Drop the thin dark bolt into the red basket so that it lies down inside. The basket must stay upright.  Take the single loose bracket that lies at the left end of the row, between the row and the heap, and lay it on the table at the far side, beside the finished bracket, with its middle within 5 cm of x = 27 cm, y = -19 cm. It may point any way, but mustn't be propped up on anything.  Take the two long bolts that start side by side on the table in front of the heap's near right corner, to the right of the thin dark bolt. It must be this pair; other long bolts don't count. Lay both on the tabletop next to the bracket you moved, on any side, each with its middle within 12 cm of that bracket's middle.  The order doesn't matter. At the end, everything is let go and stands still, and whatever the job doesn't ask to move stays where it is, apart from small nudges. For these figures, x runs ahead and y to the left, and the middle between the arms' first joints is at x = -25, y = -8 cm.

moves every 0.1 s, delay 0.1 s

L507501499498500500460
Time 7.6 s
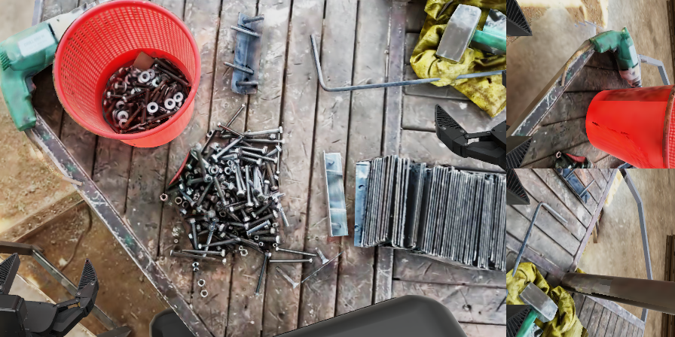C582 R576728317462559572589502545108e594677186 L422755257506559581600501492108e440663142

L514501497495501501460
L534502494490502502460
L548503492485503503460
L563501491483504502460
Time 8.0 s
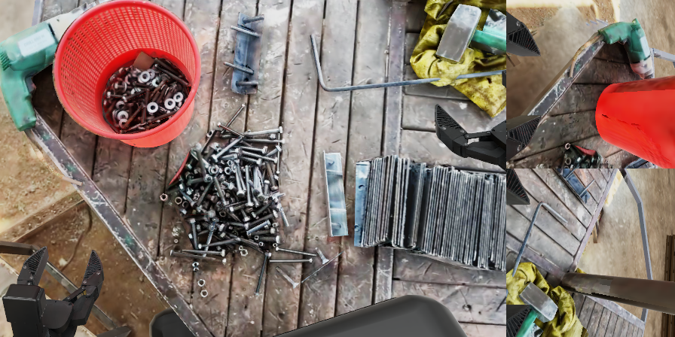C582 R576728317462559572589502545108e594677186 L430756255504568573600502492068e440663141

L566500491482505503465
L569501493481505502478
L569499496481504502491
L569501498482504503500
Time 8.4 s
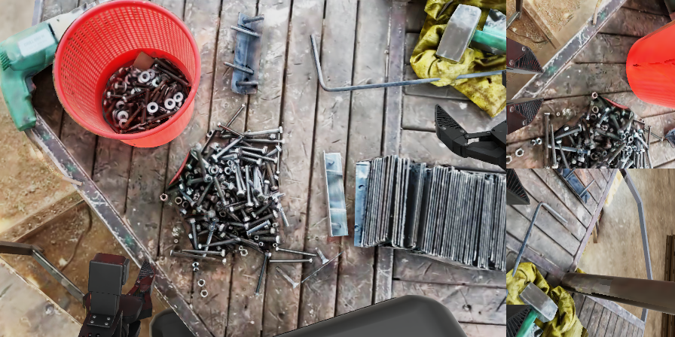C582 R576728317462559572589502545108e594677186 L455759249504587549599503486030e444668146

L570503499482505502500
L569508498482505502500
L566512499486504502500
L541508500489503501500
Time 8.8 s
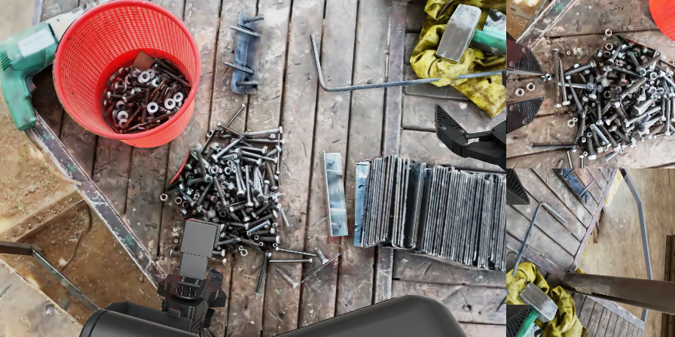C582 R576728317462559572589502545108e594677186 L481763247502597525598503480029e457683163

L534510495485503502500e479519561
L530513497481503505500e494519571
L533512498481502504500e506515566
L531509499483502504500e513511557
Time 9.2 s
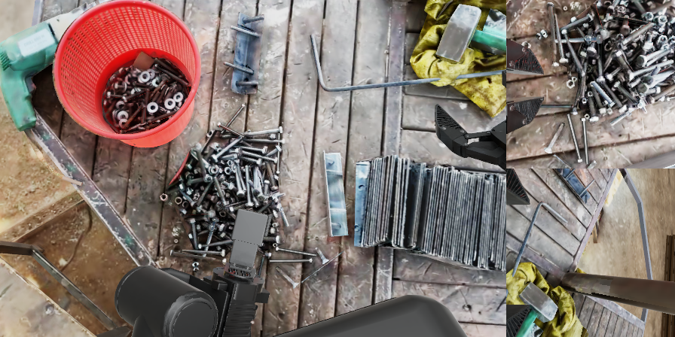C582 R576728317462559572589502545108e594677186 L495768244502599512597501476029e459687176

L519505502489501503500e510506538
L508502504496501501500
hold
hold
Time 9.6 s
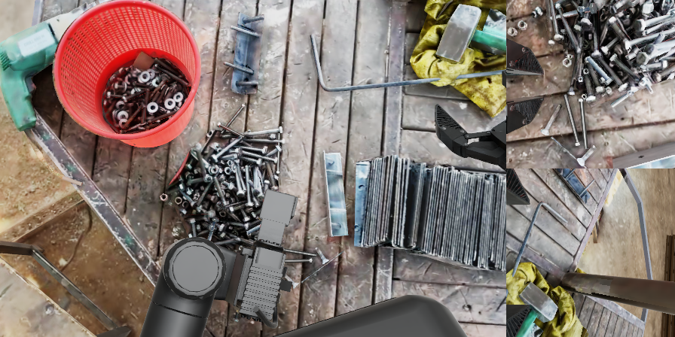C582 R576728317462559572589502545108e594677186 L501769245499600500597500475029e462690188

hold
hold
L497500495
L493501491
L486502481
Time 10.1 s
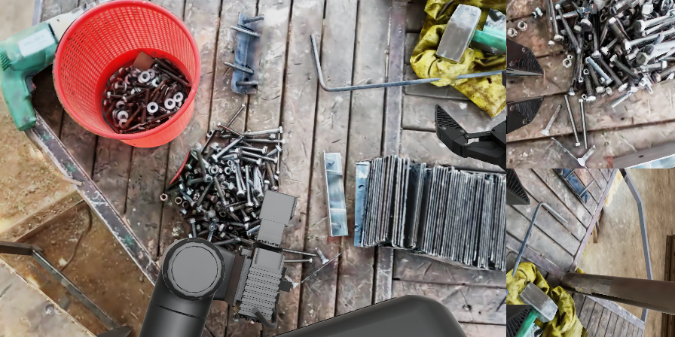C582 R576728317462559572589502545108e594677186 L500769244500600500597500475029e460690188

L481502474e463495481
L483502476500499500500e461494486
L487502483
L496500491
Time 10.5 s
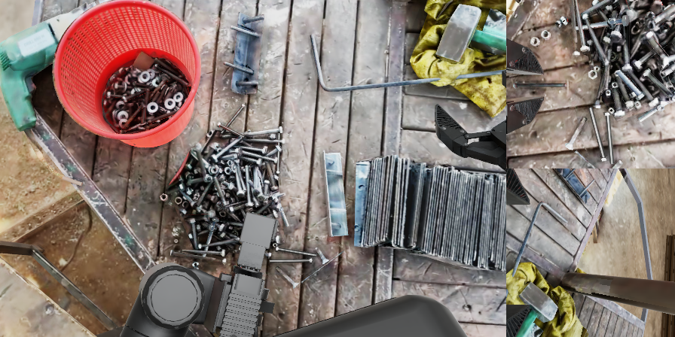C582 R576728317462559572589502545108e594677186 L494770236500600500597500476029e449688182

L498500496
hold
hold
L501505499500501501489
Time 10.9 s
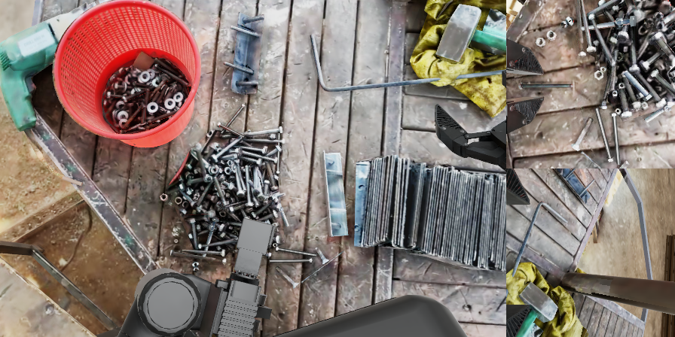C582 R576728317462559572589502545108e594677186 L494770235500600500597500476029e447688181

L501509500500502501489
L501512500500502500492e485499513
L499513502e482499515
L497513501
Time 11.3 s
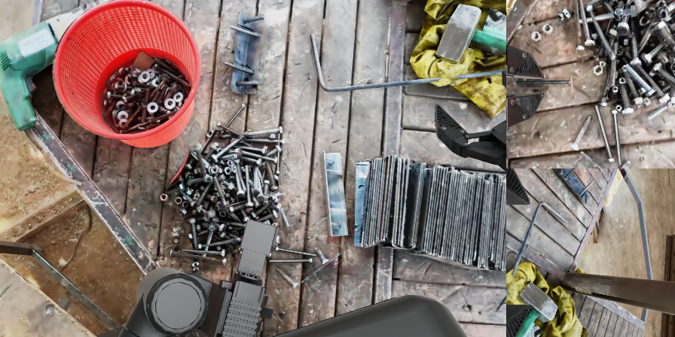C582 R576728317462559572589502545108e594677186 L494774234501600500597499474020e445688183

L499510501
L499506500
L498503501e492499508
L499502501500500500481e492499507
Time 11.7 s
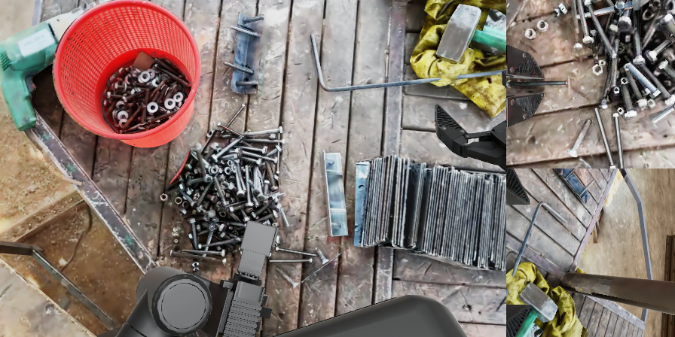C582 R576728317462559572589502545108e594677186 L495777234501600500597500474020e443687185

L497501502500500501481
L499500500500500501488
L500500500500500500494
L500500500500500500494
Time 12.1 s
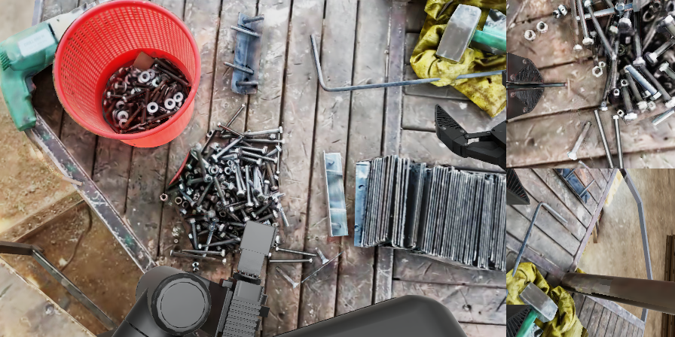C582 R576728317462559572589502545108e594677186 L494777234500600500597500474008e441687187

L500500500500500500494
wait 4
L500492502
L499485503
L498469512501496499494
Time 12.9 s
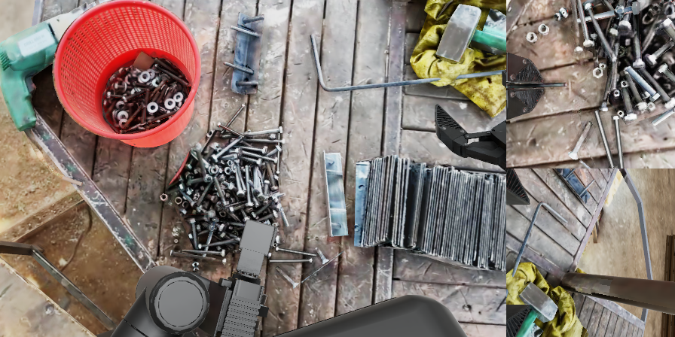C582 R576728317462559572589502545108e594677186 L493775235499600500596501474008e441687187

L495456519502493498494
L489453533505483496494e484495500
L483455541506475495494e477493500
L476456546507473496494
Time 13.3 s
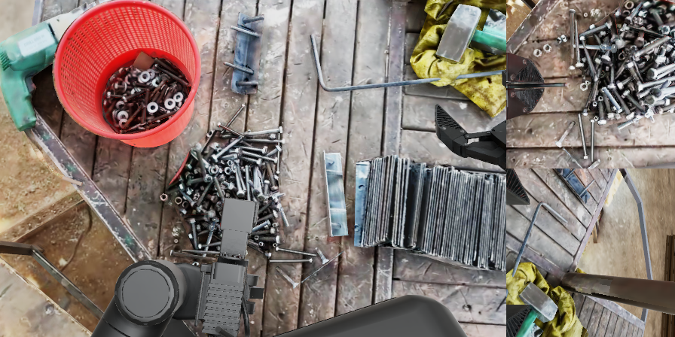C582 R576728317462559572589502545108e594677186 L491759244503600503600497491008e438686186

L479455548508473495494
L478456548508474496494
L480455546508474495494
L480455546507474495494
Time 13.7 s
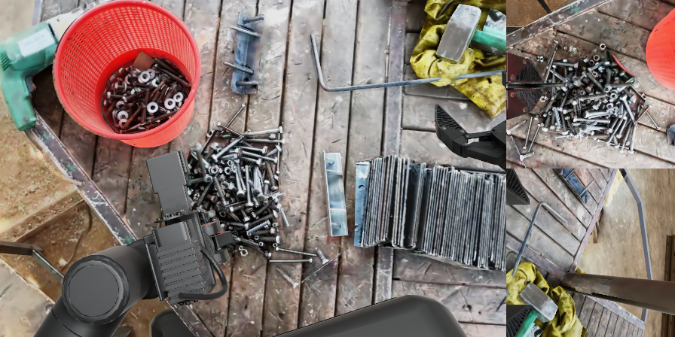C582 R576728317462559572589502545108e594677186 L482741262507599515595489530008e424681190

L480455546507473495494e469480526
L478460549508474496494
L479465549508474495494
L477475554503481496494
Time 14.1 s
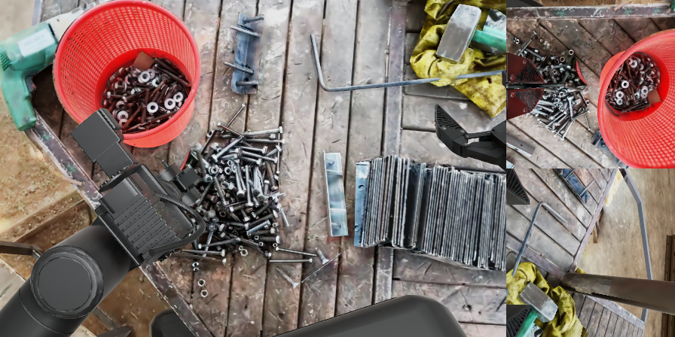C582 R576728317462559572589502545108e594677186 L472725281505596527575478563008e414674199

L475481558499489497494e491484546
L469488566499492498494
L470493568499492498494
L472507563498491497494
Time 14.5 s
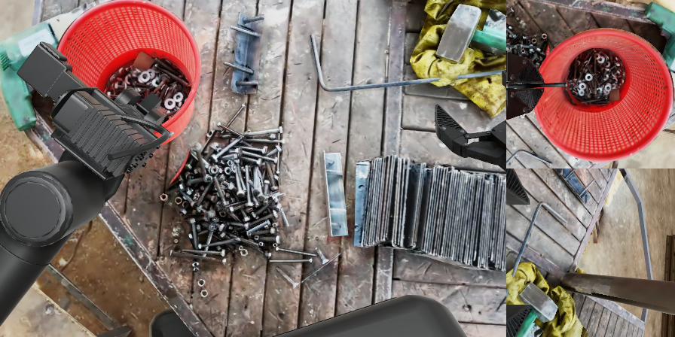C582 R576728317462559572589502545108e594677186 L462719303505596527562476575008e412670214

L475517559498490497494e508486540
L483536539497491497494e509492528
L490548525497492498494
L498559508496493498494
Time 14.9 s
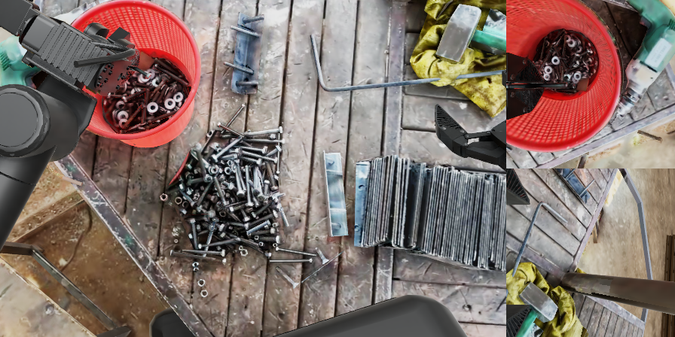C582 R576728317462559572589502545108e594677186 L453729323507597525550475583008e416667228

L501559503497493498494
L502558500496494498494
L502558498496494498494
L501541499498496498494
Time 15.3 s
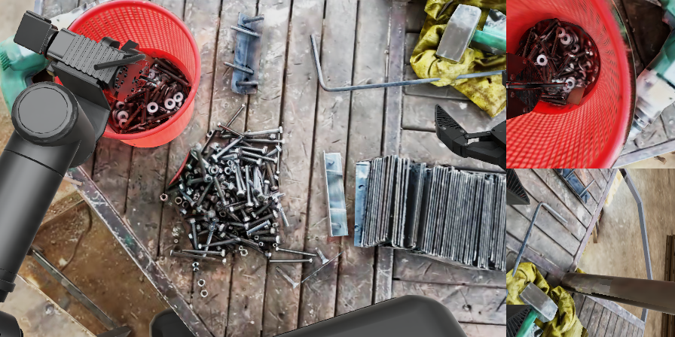C582 R576728317462559572589502545108e594677186 L453752326508597522541476588008e424671231

L500526500498497499494
L500512501
L501503501
hold
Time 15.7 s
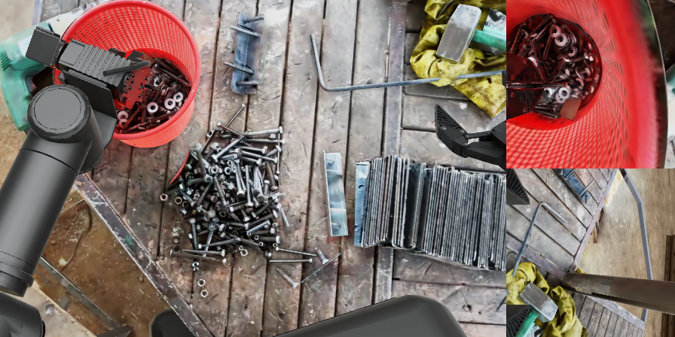C582 R576728317462559572589502545108e594677186 L453762325509598520538478590008e428672233

hold
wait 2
R495504496499501500460 L500499501500501500524
R490508492497502499460 L500499501500500500524
R477517481493505498460e501495491 L500499500500500500520
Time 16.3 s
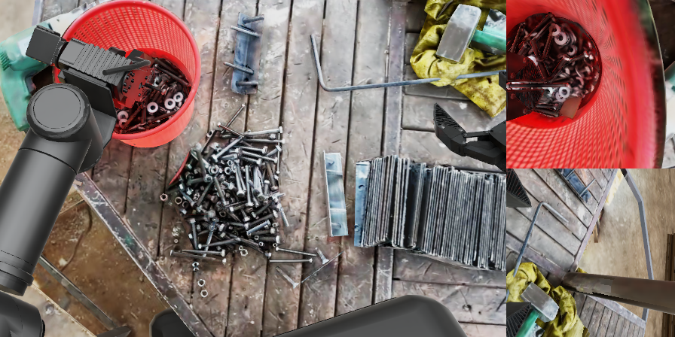C582 R575729316463560571590502544096e593677185 L453762326509598520538478590016e428672234

R467523474490507498460e498495490 L500500500500500500508
R456530465488507498460 L500493499501500500500
R452531464487509497469 L500486499
R448532462487509498483e474504495 L500469497503500499500
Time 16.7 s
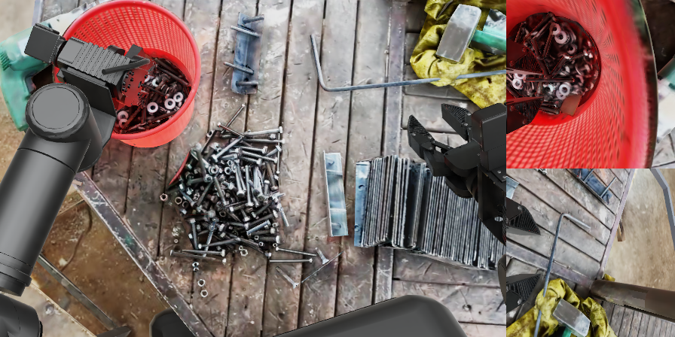C582 R564740304476572566595502533043e589676182 L453760326509597521538477589030e427671232

R448529465488509499494e478505500 L500455497505500499500
R450532464487508498500 L499443497506500499500
R449533464487508498500 L501437497507500498500
R454530467488508498500 L499435493508500498500
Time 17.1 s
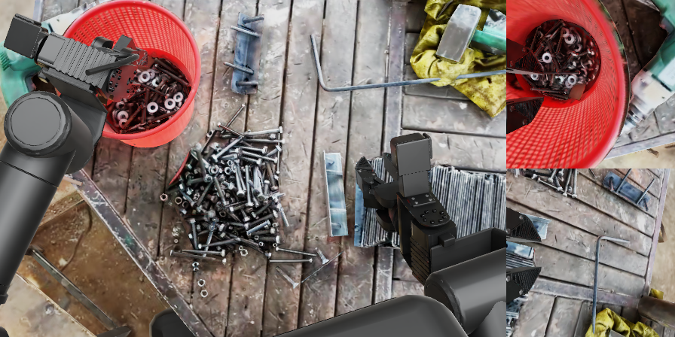C582 R546753289489583554598502518032e580678181 L453740325509596528538471588030e419670226

R459528470488507498500 L497437489508500498500
R471519481492505498500 L493456468507500498500
R481511489496503499500 L488474450508500498500
R491505496 L485493436506500499500
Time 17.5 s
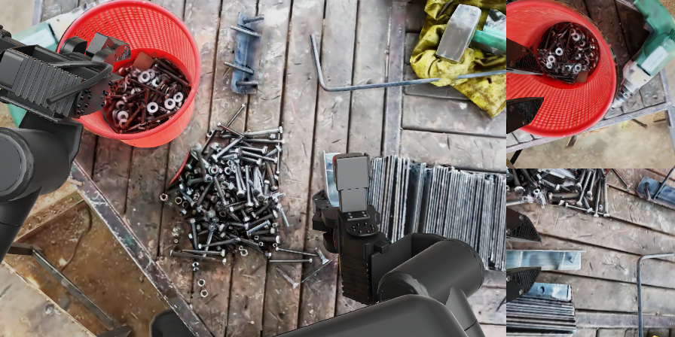C582 R533762278497590543600500508032e577681186 L450718317511591539537459584030e409667214

R496502498e512503508 L485500433505500499500
Re517503510 L487504436504500499500
L488505440504500499500
L492504456
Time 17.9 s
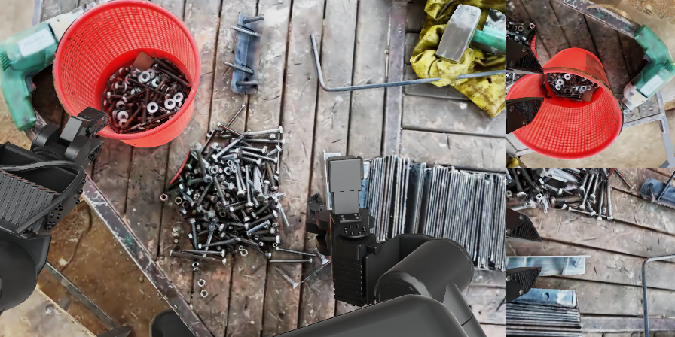C582 R532763277497591542600500507032e580682188 L445716294512587549536450579030e397656189

L495505469499501500500
Re513502509 L498502486
Re513502509 L499502494
R501501502
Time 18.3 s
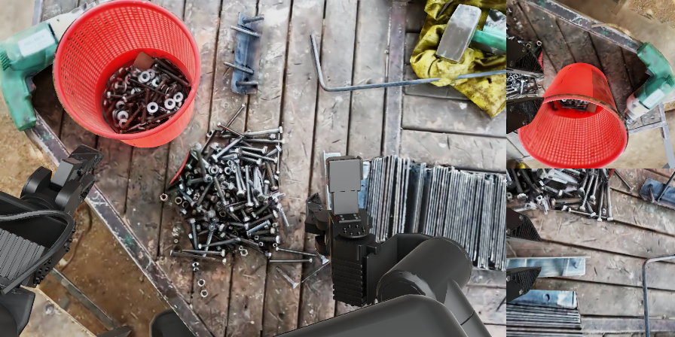C582 R531763277497591542600501507032e583682190 L443717284513586549537450578030e392645181

hold
hold
hold
hold
R499505501500500500484
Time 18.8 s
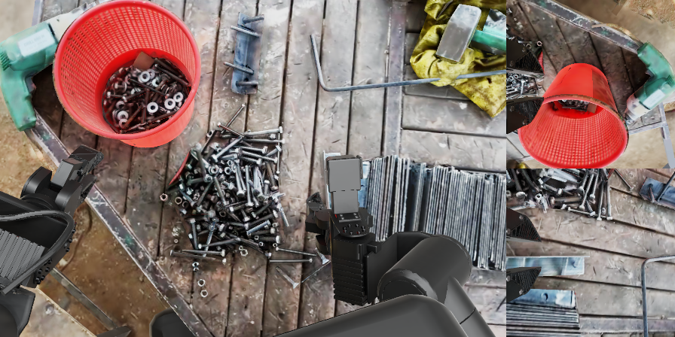C582 R531763277497591542600500507032e584683191 L443717284513586549537450578030e392645181

R499510503500500500484
R498516504500501500488e508504515
R498519506e510505519
R500517506
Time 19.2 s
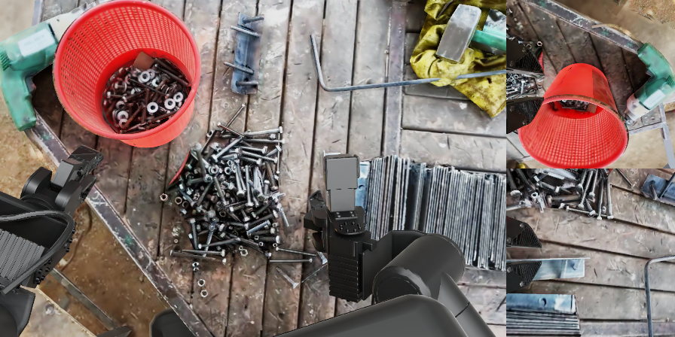C582 R531768278497591542600501506017e585683194 L443717284513586549537450578030e392645181

R499513506
R499511505
R500510505e511502517
R499506503e514501518
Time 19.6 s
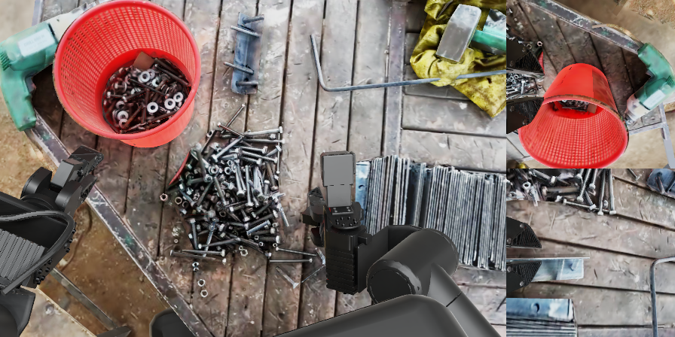C582 R530773280497591542600501506017e586685198 L443717284513586549537450578030e392645181

R502503503
R499500501500500500484
R500500500500500500484
R500500500500500500491
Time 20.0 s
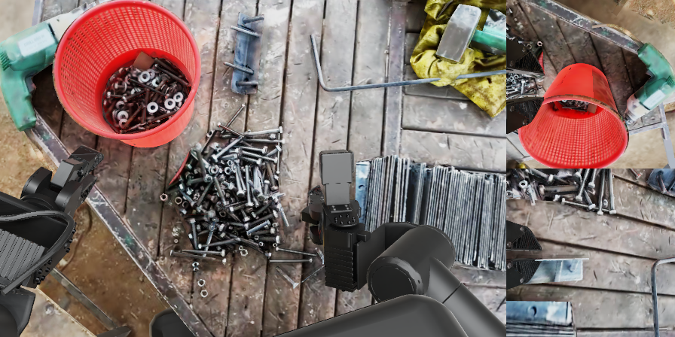C582 R531774281497591542600500506007e589685202 L443717284513586549536450578030e392645181

hold
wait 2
R500494500
R500489500
R500478501e512498505
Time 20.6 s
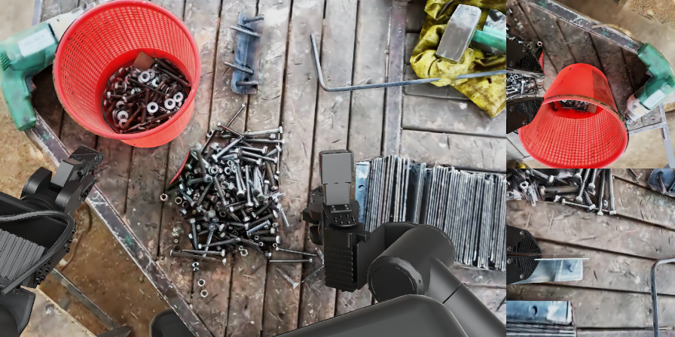C582 R530773281497591542600500506003e589685202 L443717284513586549536450578030e392645181

R501470501e515497505
R500473503
R499481503
R501492500
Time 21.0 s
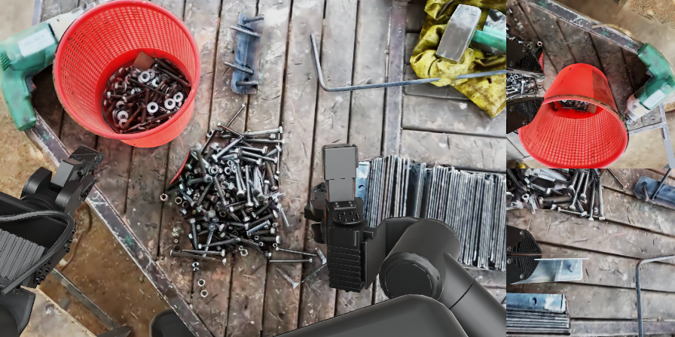C582 R530764281497591542600500506003e593684203 L443717284513586549536450578030e392645181

R501497500
hold
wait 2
R498499506
R496500513
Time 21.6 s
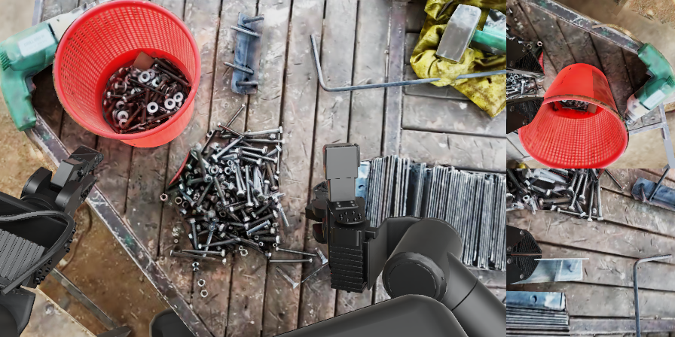C582 R531763281497591542600500506003e592684204 L443717284513586549536450578030e392645181

R491499530500501500499
R488499543500502500499
R483498557501503500499e480509549
R482498562e479506557
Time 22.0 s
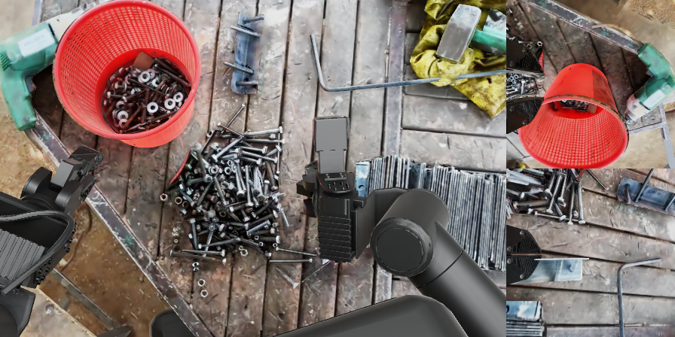C582 R527763292498591541600500504003e586687213 L443717284513586549536450578030e392645181

R481496566502502500499
R480496566
R479497564501502501499
R480496565e475486560
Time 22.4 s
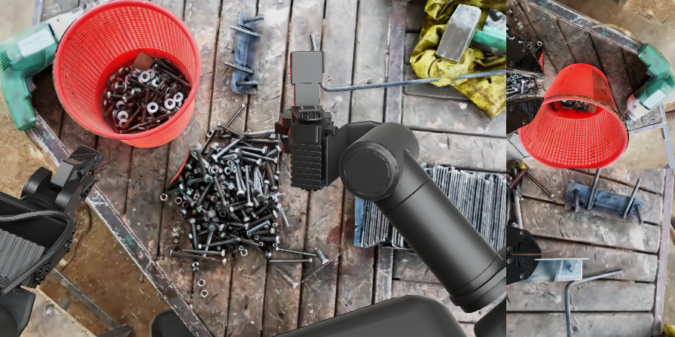C582 R519764316500591541600500502003e576687234 L443717284513586549536450578030e392645181

R482503557501502500499e478482557
R486510552
R491518528
R496520511
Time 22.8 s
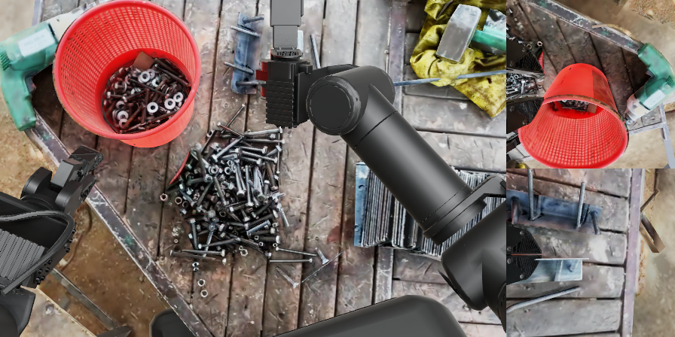C582 R513767337500591542600500499003e566682252 L443717284513586549536450578030e392645181

R499520500
R499515500e500495509
R498505501e502495508
R502500503
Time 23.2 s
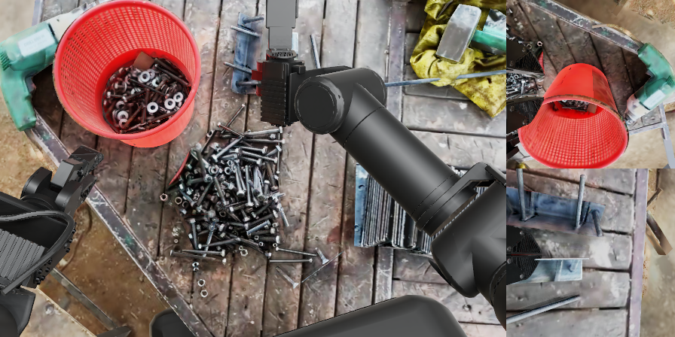C582 R511774337500591542600500499003e563680256 L443717284513586549536450578030e392645181

R501499502
R499499501
hold
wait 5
R499499501500501500519
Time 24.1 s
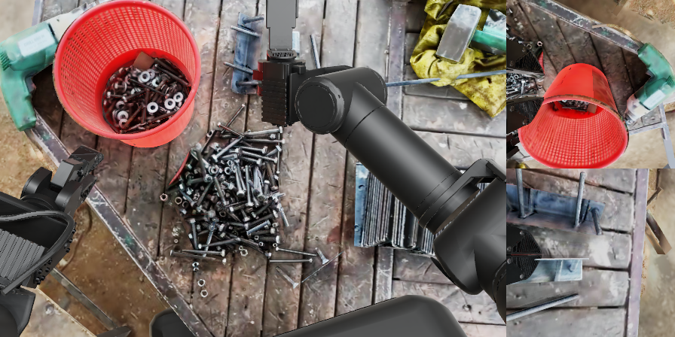C582 R512774338501591542600500499003e563679256 L443717284513586549536450578030e392645181

R499499501500501500519
R499500500500500501515
R501501499499500500506
R502495496e511499504
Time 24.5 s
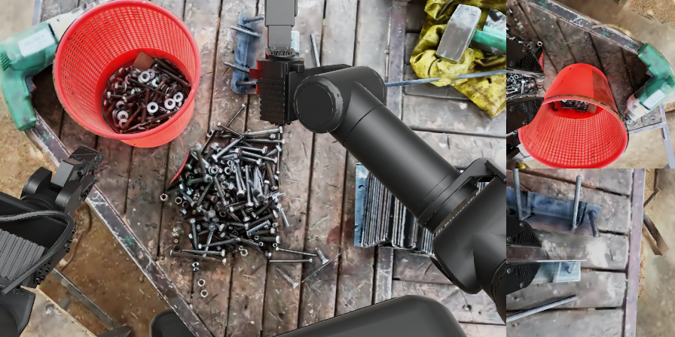C582 R511773338500591542600500499019e564679257 L443717284513586549536450578030e392645181

R501490493e516500502
R502476487
R500466478
R500475466498490499524
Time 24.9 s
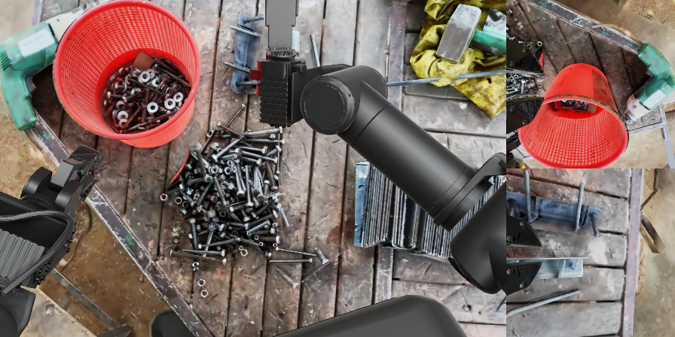C582 R512766334501591542600499498020e570680256 L443717284513586549536450578030e392645181

R501486460496482497524
R505497454494477495518
R504501452494475495507e528496499
R506503451494475494500
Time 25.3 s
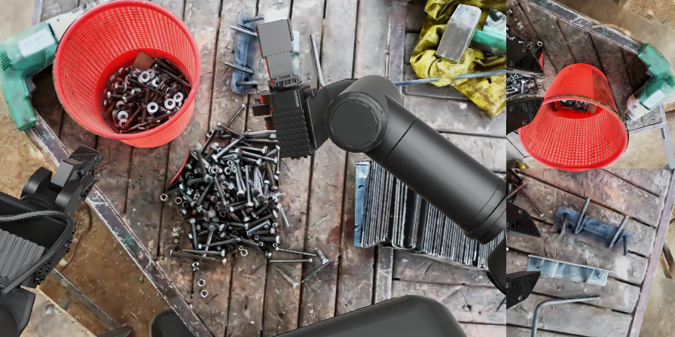C582 R512760318495593536597496524043e580681253 L443717284513586549536450578030e392645181

R505503450493475494500
R503502451493475495500
R504501452494474495500
R504501452494474494500
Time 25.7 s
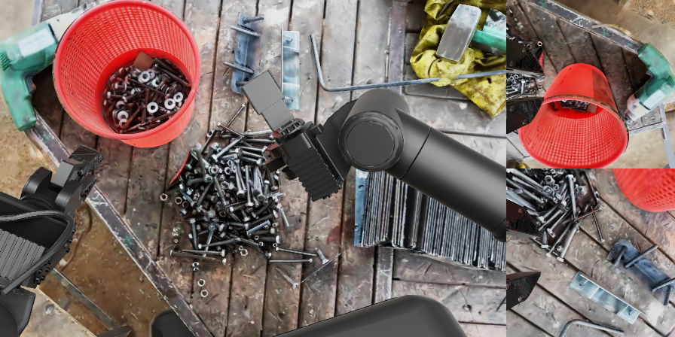C582 R514761298492596525581492558044e588679253 L443717284513586549536450578030e392645181

R503501451494474494500
R502503452494475495500
R504505452494475495500
R504509454494474494500
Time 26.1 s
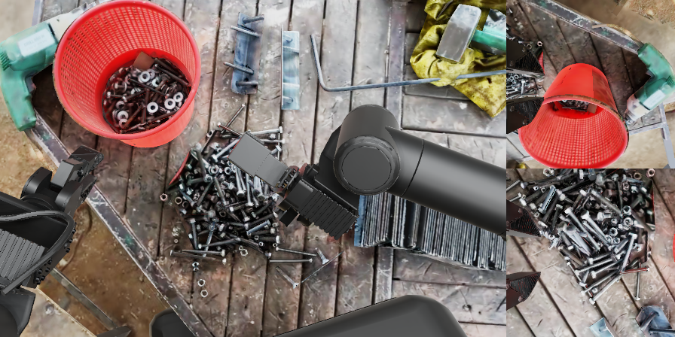C582 R516761279492599514554492584044e590677255 L443717284513586549536450578030e392645181

R504511454493474494500e493493516
R502514457494475495500e490492519
R504517460495475495500
R503513470496482496500
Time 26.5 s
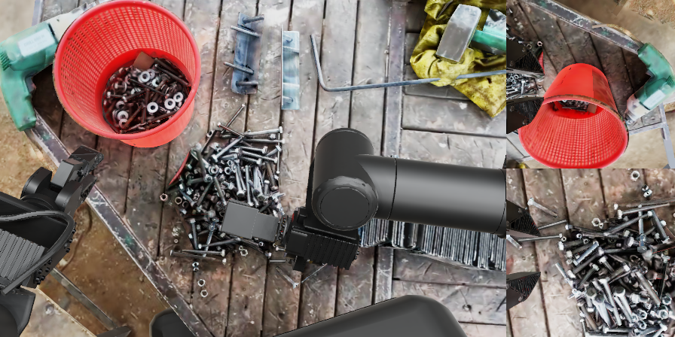C582 R518767261497600503521497598044e587675260 L443717284513586549536450578030e392645181

R501509479497488497500
R501505492499494498500e493493512
R502502497e497494510
R502500503
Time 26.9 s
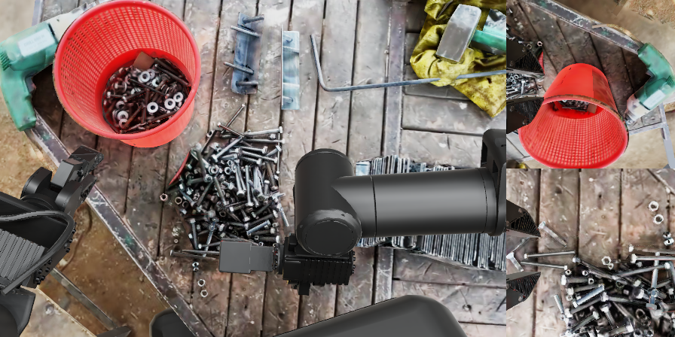C582 R518770253500600499506501600044e583674263 L443717284513586549536450578030e392645181

R502501501
R502501500
hold
R502506499500502500487
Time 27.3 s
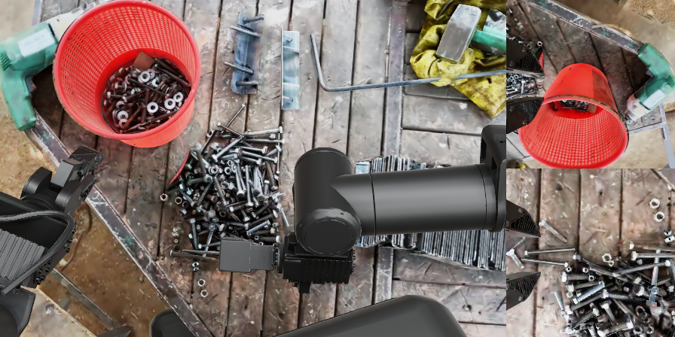C582 R518770254500600500506500600044e583673264 L443717284513586549536450578030e392645181

R503511497499504500487
R505514495499503499490
R505515496e497495507
R503513497e496494510
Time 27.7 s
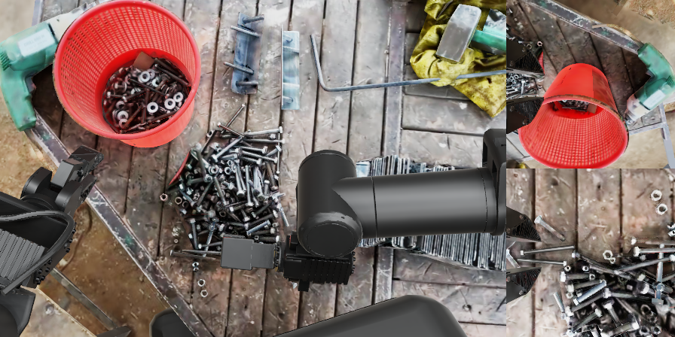C582 R519773253500600500510500600032e583674263 L443717284513586549536450578030e392645181

R503511502
R502507501
R501504499
R501502499499500500469
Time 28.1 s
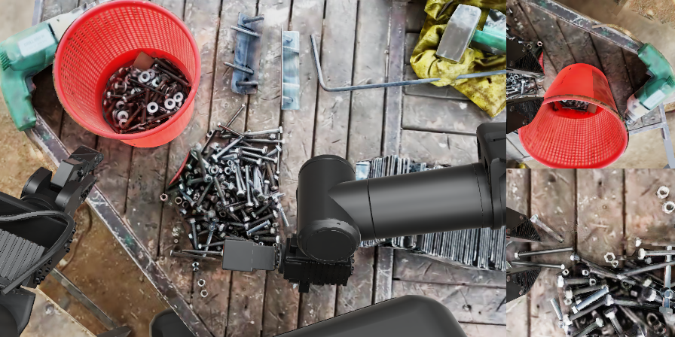C582 R519777253500600500509500600032e582672265 L443717284513586549536450578030e392645181

R501501499500500500469
R501501500500500500478
R501501499500500499485e499498503
R502500499499500499485
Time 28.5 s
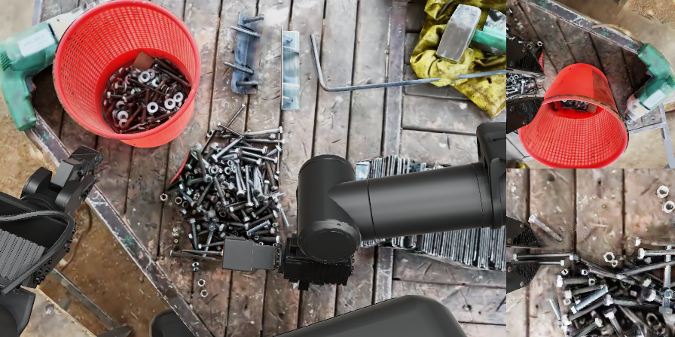C582 R519777253500600500509500600017e582672266 L443717284513586549536450578030e392645181

R502500500500500500485
R501501501
hold
R501501498
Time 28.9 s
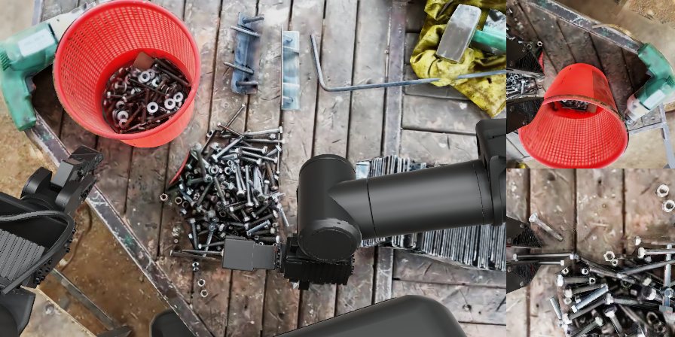C582 R519777254500600500509500600017e582672266 L443717284513586549536450578030e392645181

R501501498
R501501498
R501501498
R501501498
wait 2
R501494499
R501487500
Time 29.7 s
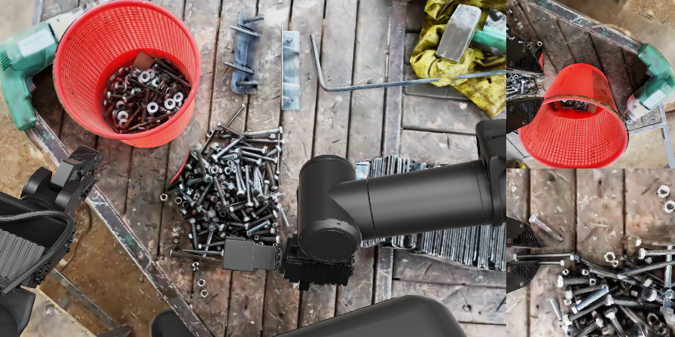C582 R519777253500600500510500600017e582671267 L443717284513586549536450578030e392645181

R503474510
R507465520
R514474542501499500490e515471525
R520487556e515464529
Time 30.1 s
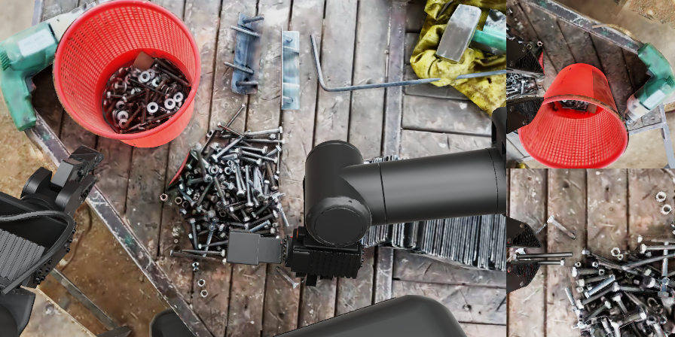C582 R522768256500600498509502600017e586667270 L443717284513586549536450578030e392645181

R522493567503498500490
R520495565
R516497566502498500490
R515498567
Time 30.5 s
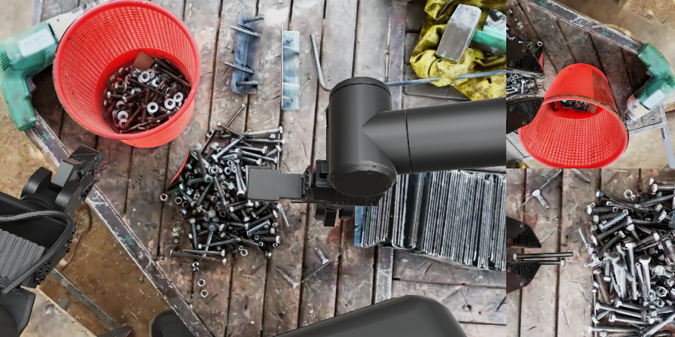C582 R529766280500600498506502600017e589655279 L443717284513586549536450578030e392645181

R512498567502498499490
R512499567
R509506559502498499490
R509513551
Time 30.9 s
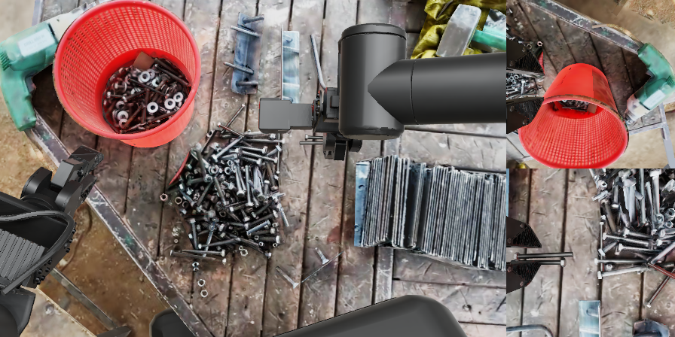C582 R532766305500600499504501600017e586647285 L443717284513586549536450578030e392645181

R506520527e488511498
R504523511e491517493
R499522496
R499515497
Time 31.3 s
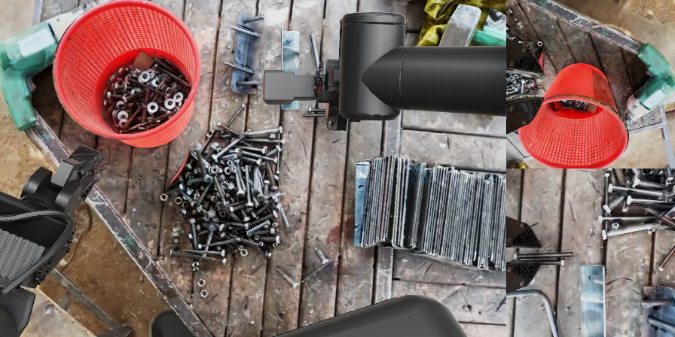C582 R534774315501600500503500600017e582649285 L443717284513586549536450578030e392645181

R499506500
R500502499
hold
hold
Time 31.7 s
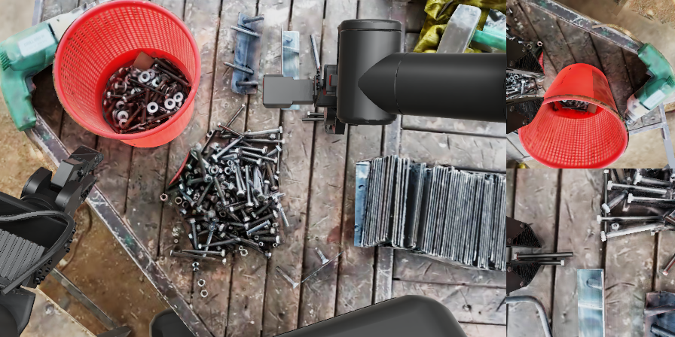C582 R534777315501600500503500600017e580652284 L443717284513586549536450578030e392645181

R499500501500500500514
R499499501500500500513
R500499500500500501511
hold
R500493501
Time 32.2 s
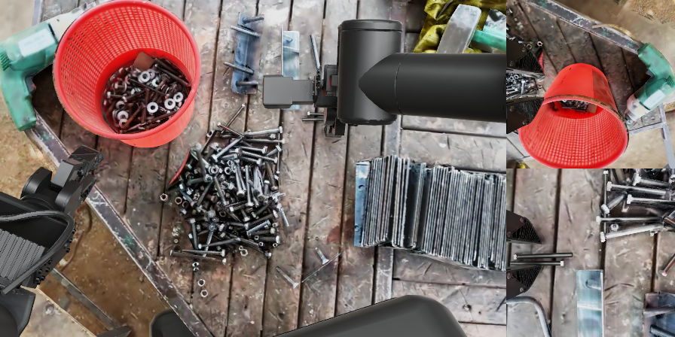C582 R534777315500600500503500600028e581651284 L443717284513586549536450578030e392645181

R499488501
R500473503500500500533
R502461504500500500533
R504454507501500501525
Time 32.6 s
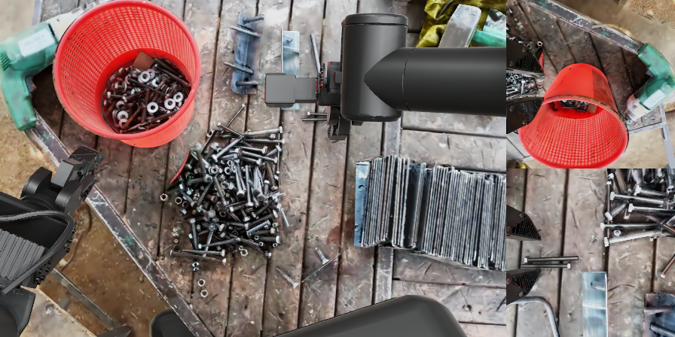C582 R535770313501600499503501600044e584648285 L443717284513586549536450578030e392645181

R507455507501500501508
R507467506
R503478504
R501490501e506499498
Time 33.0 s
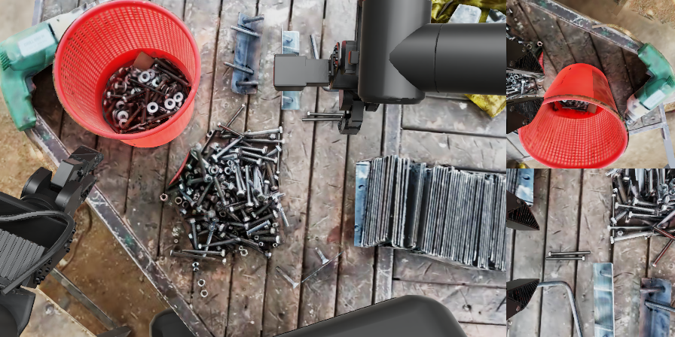C582 R537756315500600499503501600060e591639287 L443717284513586549536450578030e392645181

R500496502e503502498
hold
hold
hold
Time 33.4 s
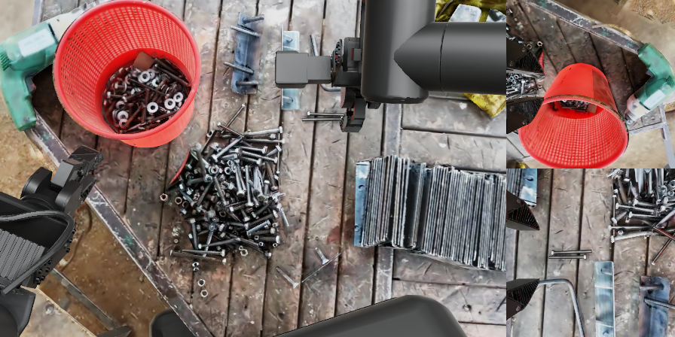C582 R537754316500600500503500600060e592639287 L443717284513586549536450578030e392645181

hold
hold
hold
hold
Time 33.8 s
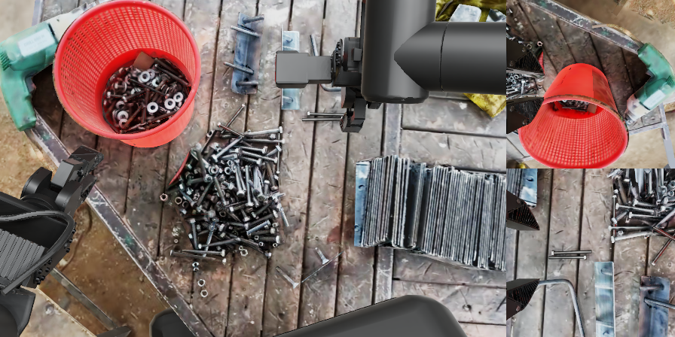C582 R537754316500600500503500600060e592639287 L443717284513586549536450578030e392645181

hold
hold
hold
hold
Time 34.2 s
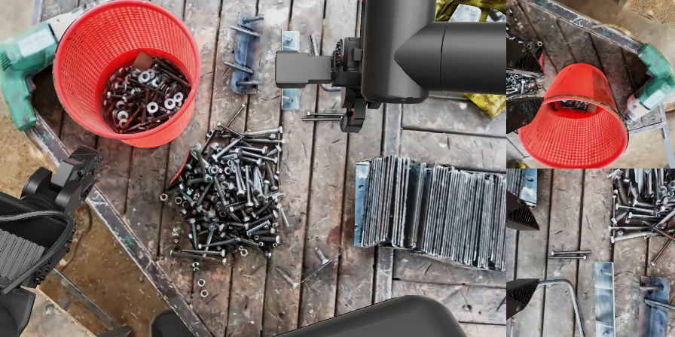C582 R537754316500600499503501600060e592639287 L443717284513586549536450578030e392645181

hold
hold
hold
hold
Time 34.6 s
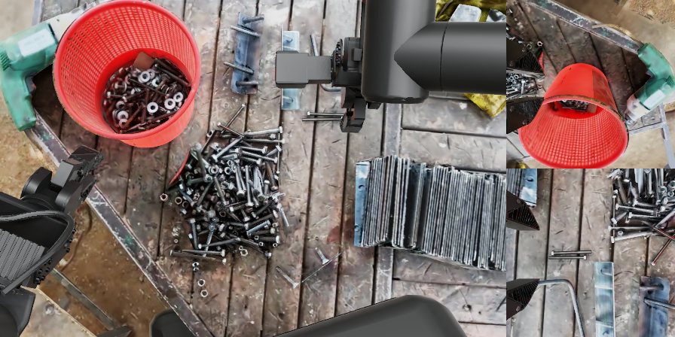C582 R537754316500600499503501600060e592639287 L443717284513586549536450578030e392645181

done
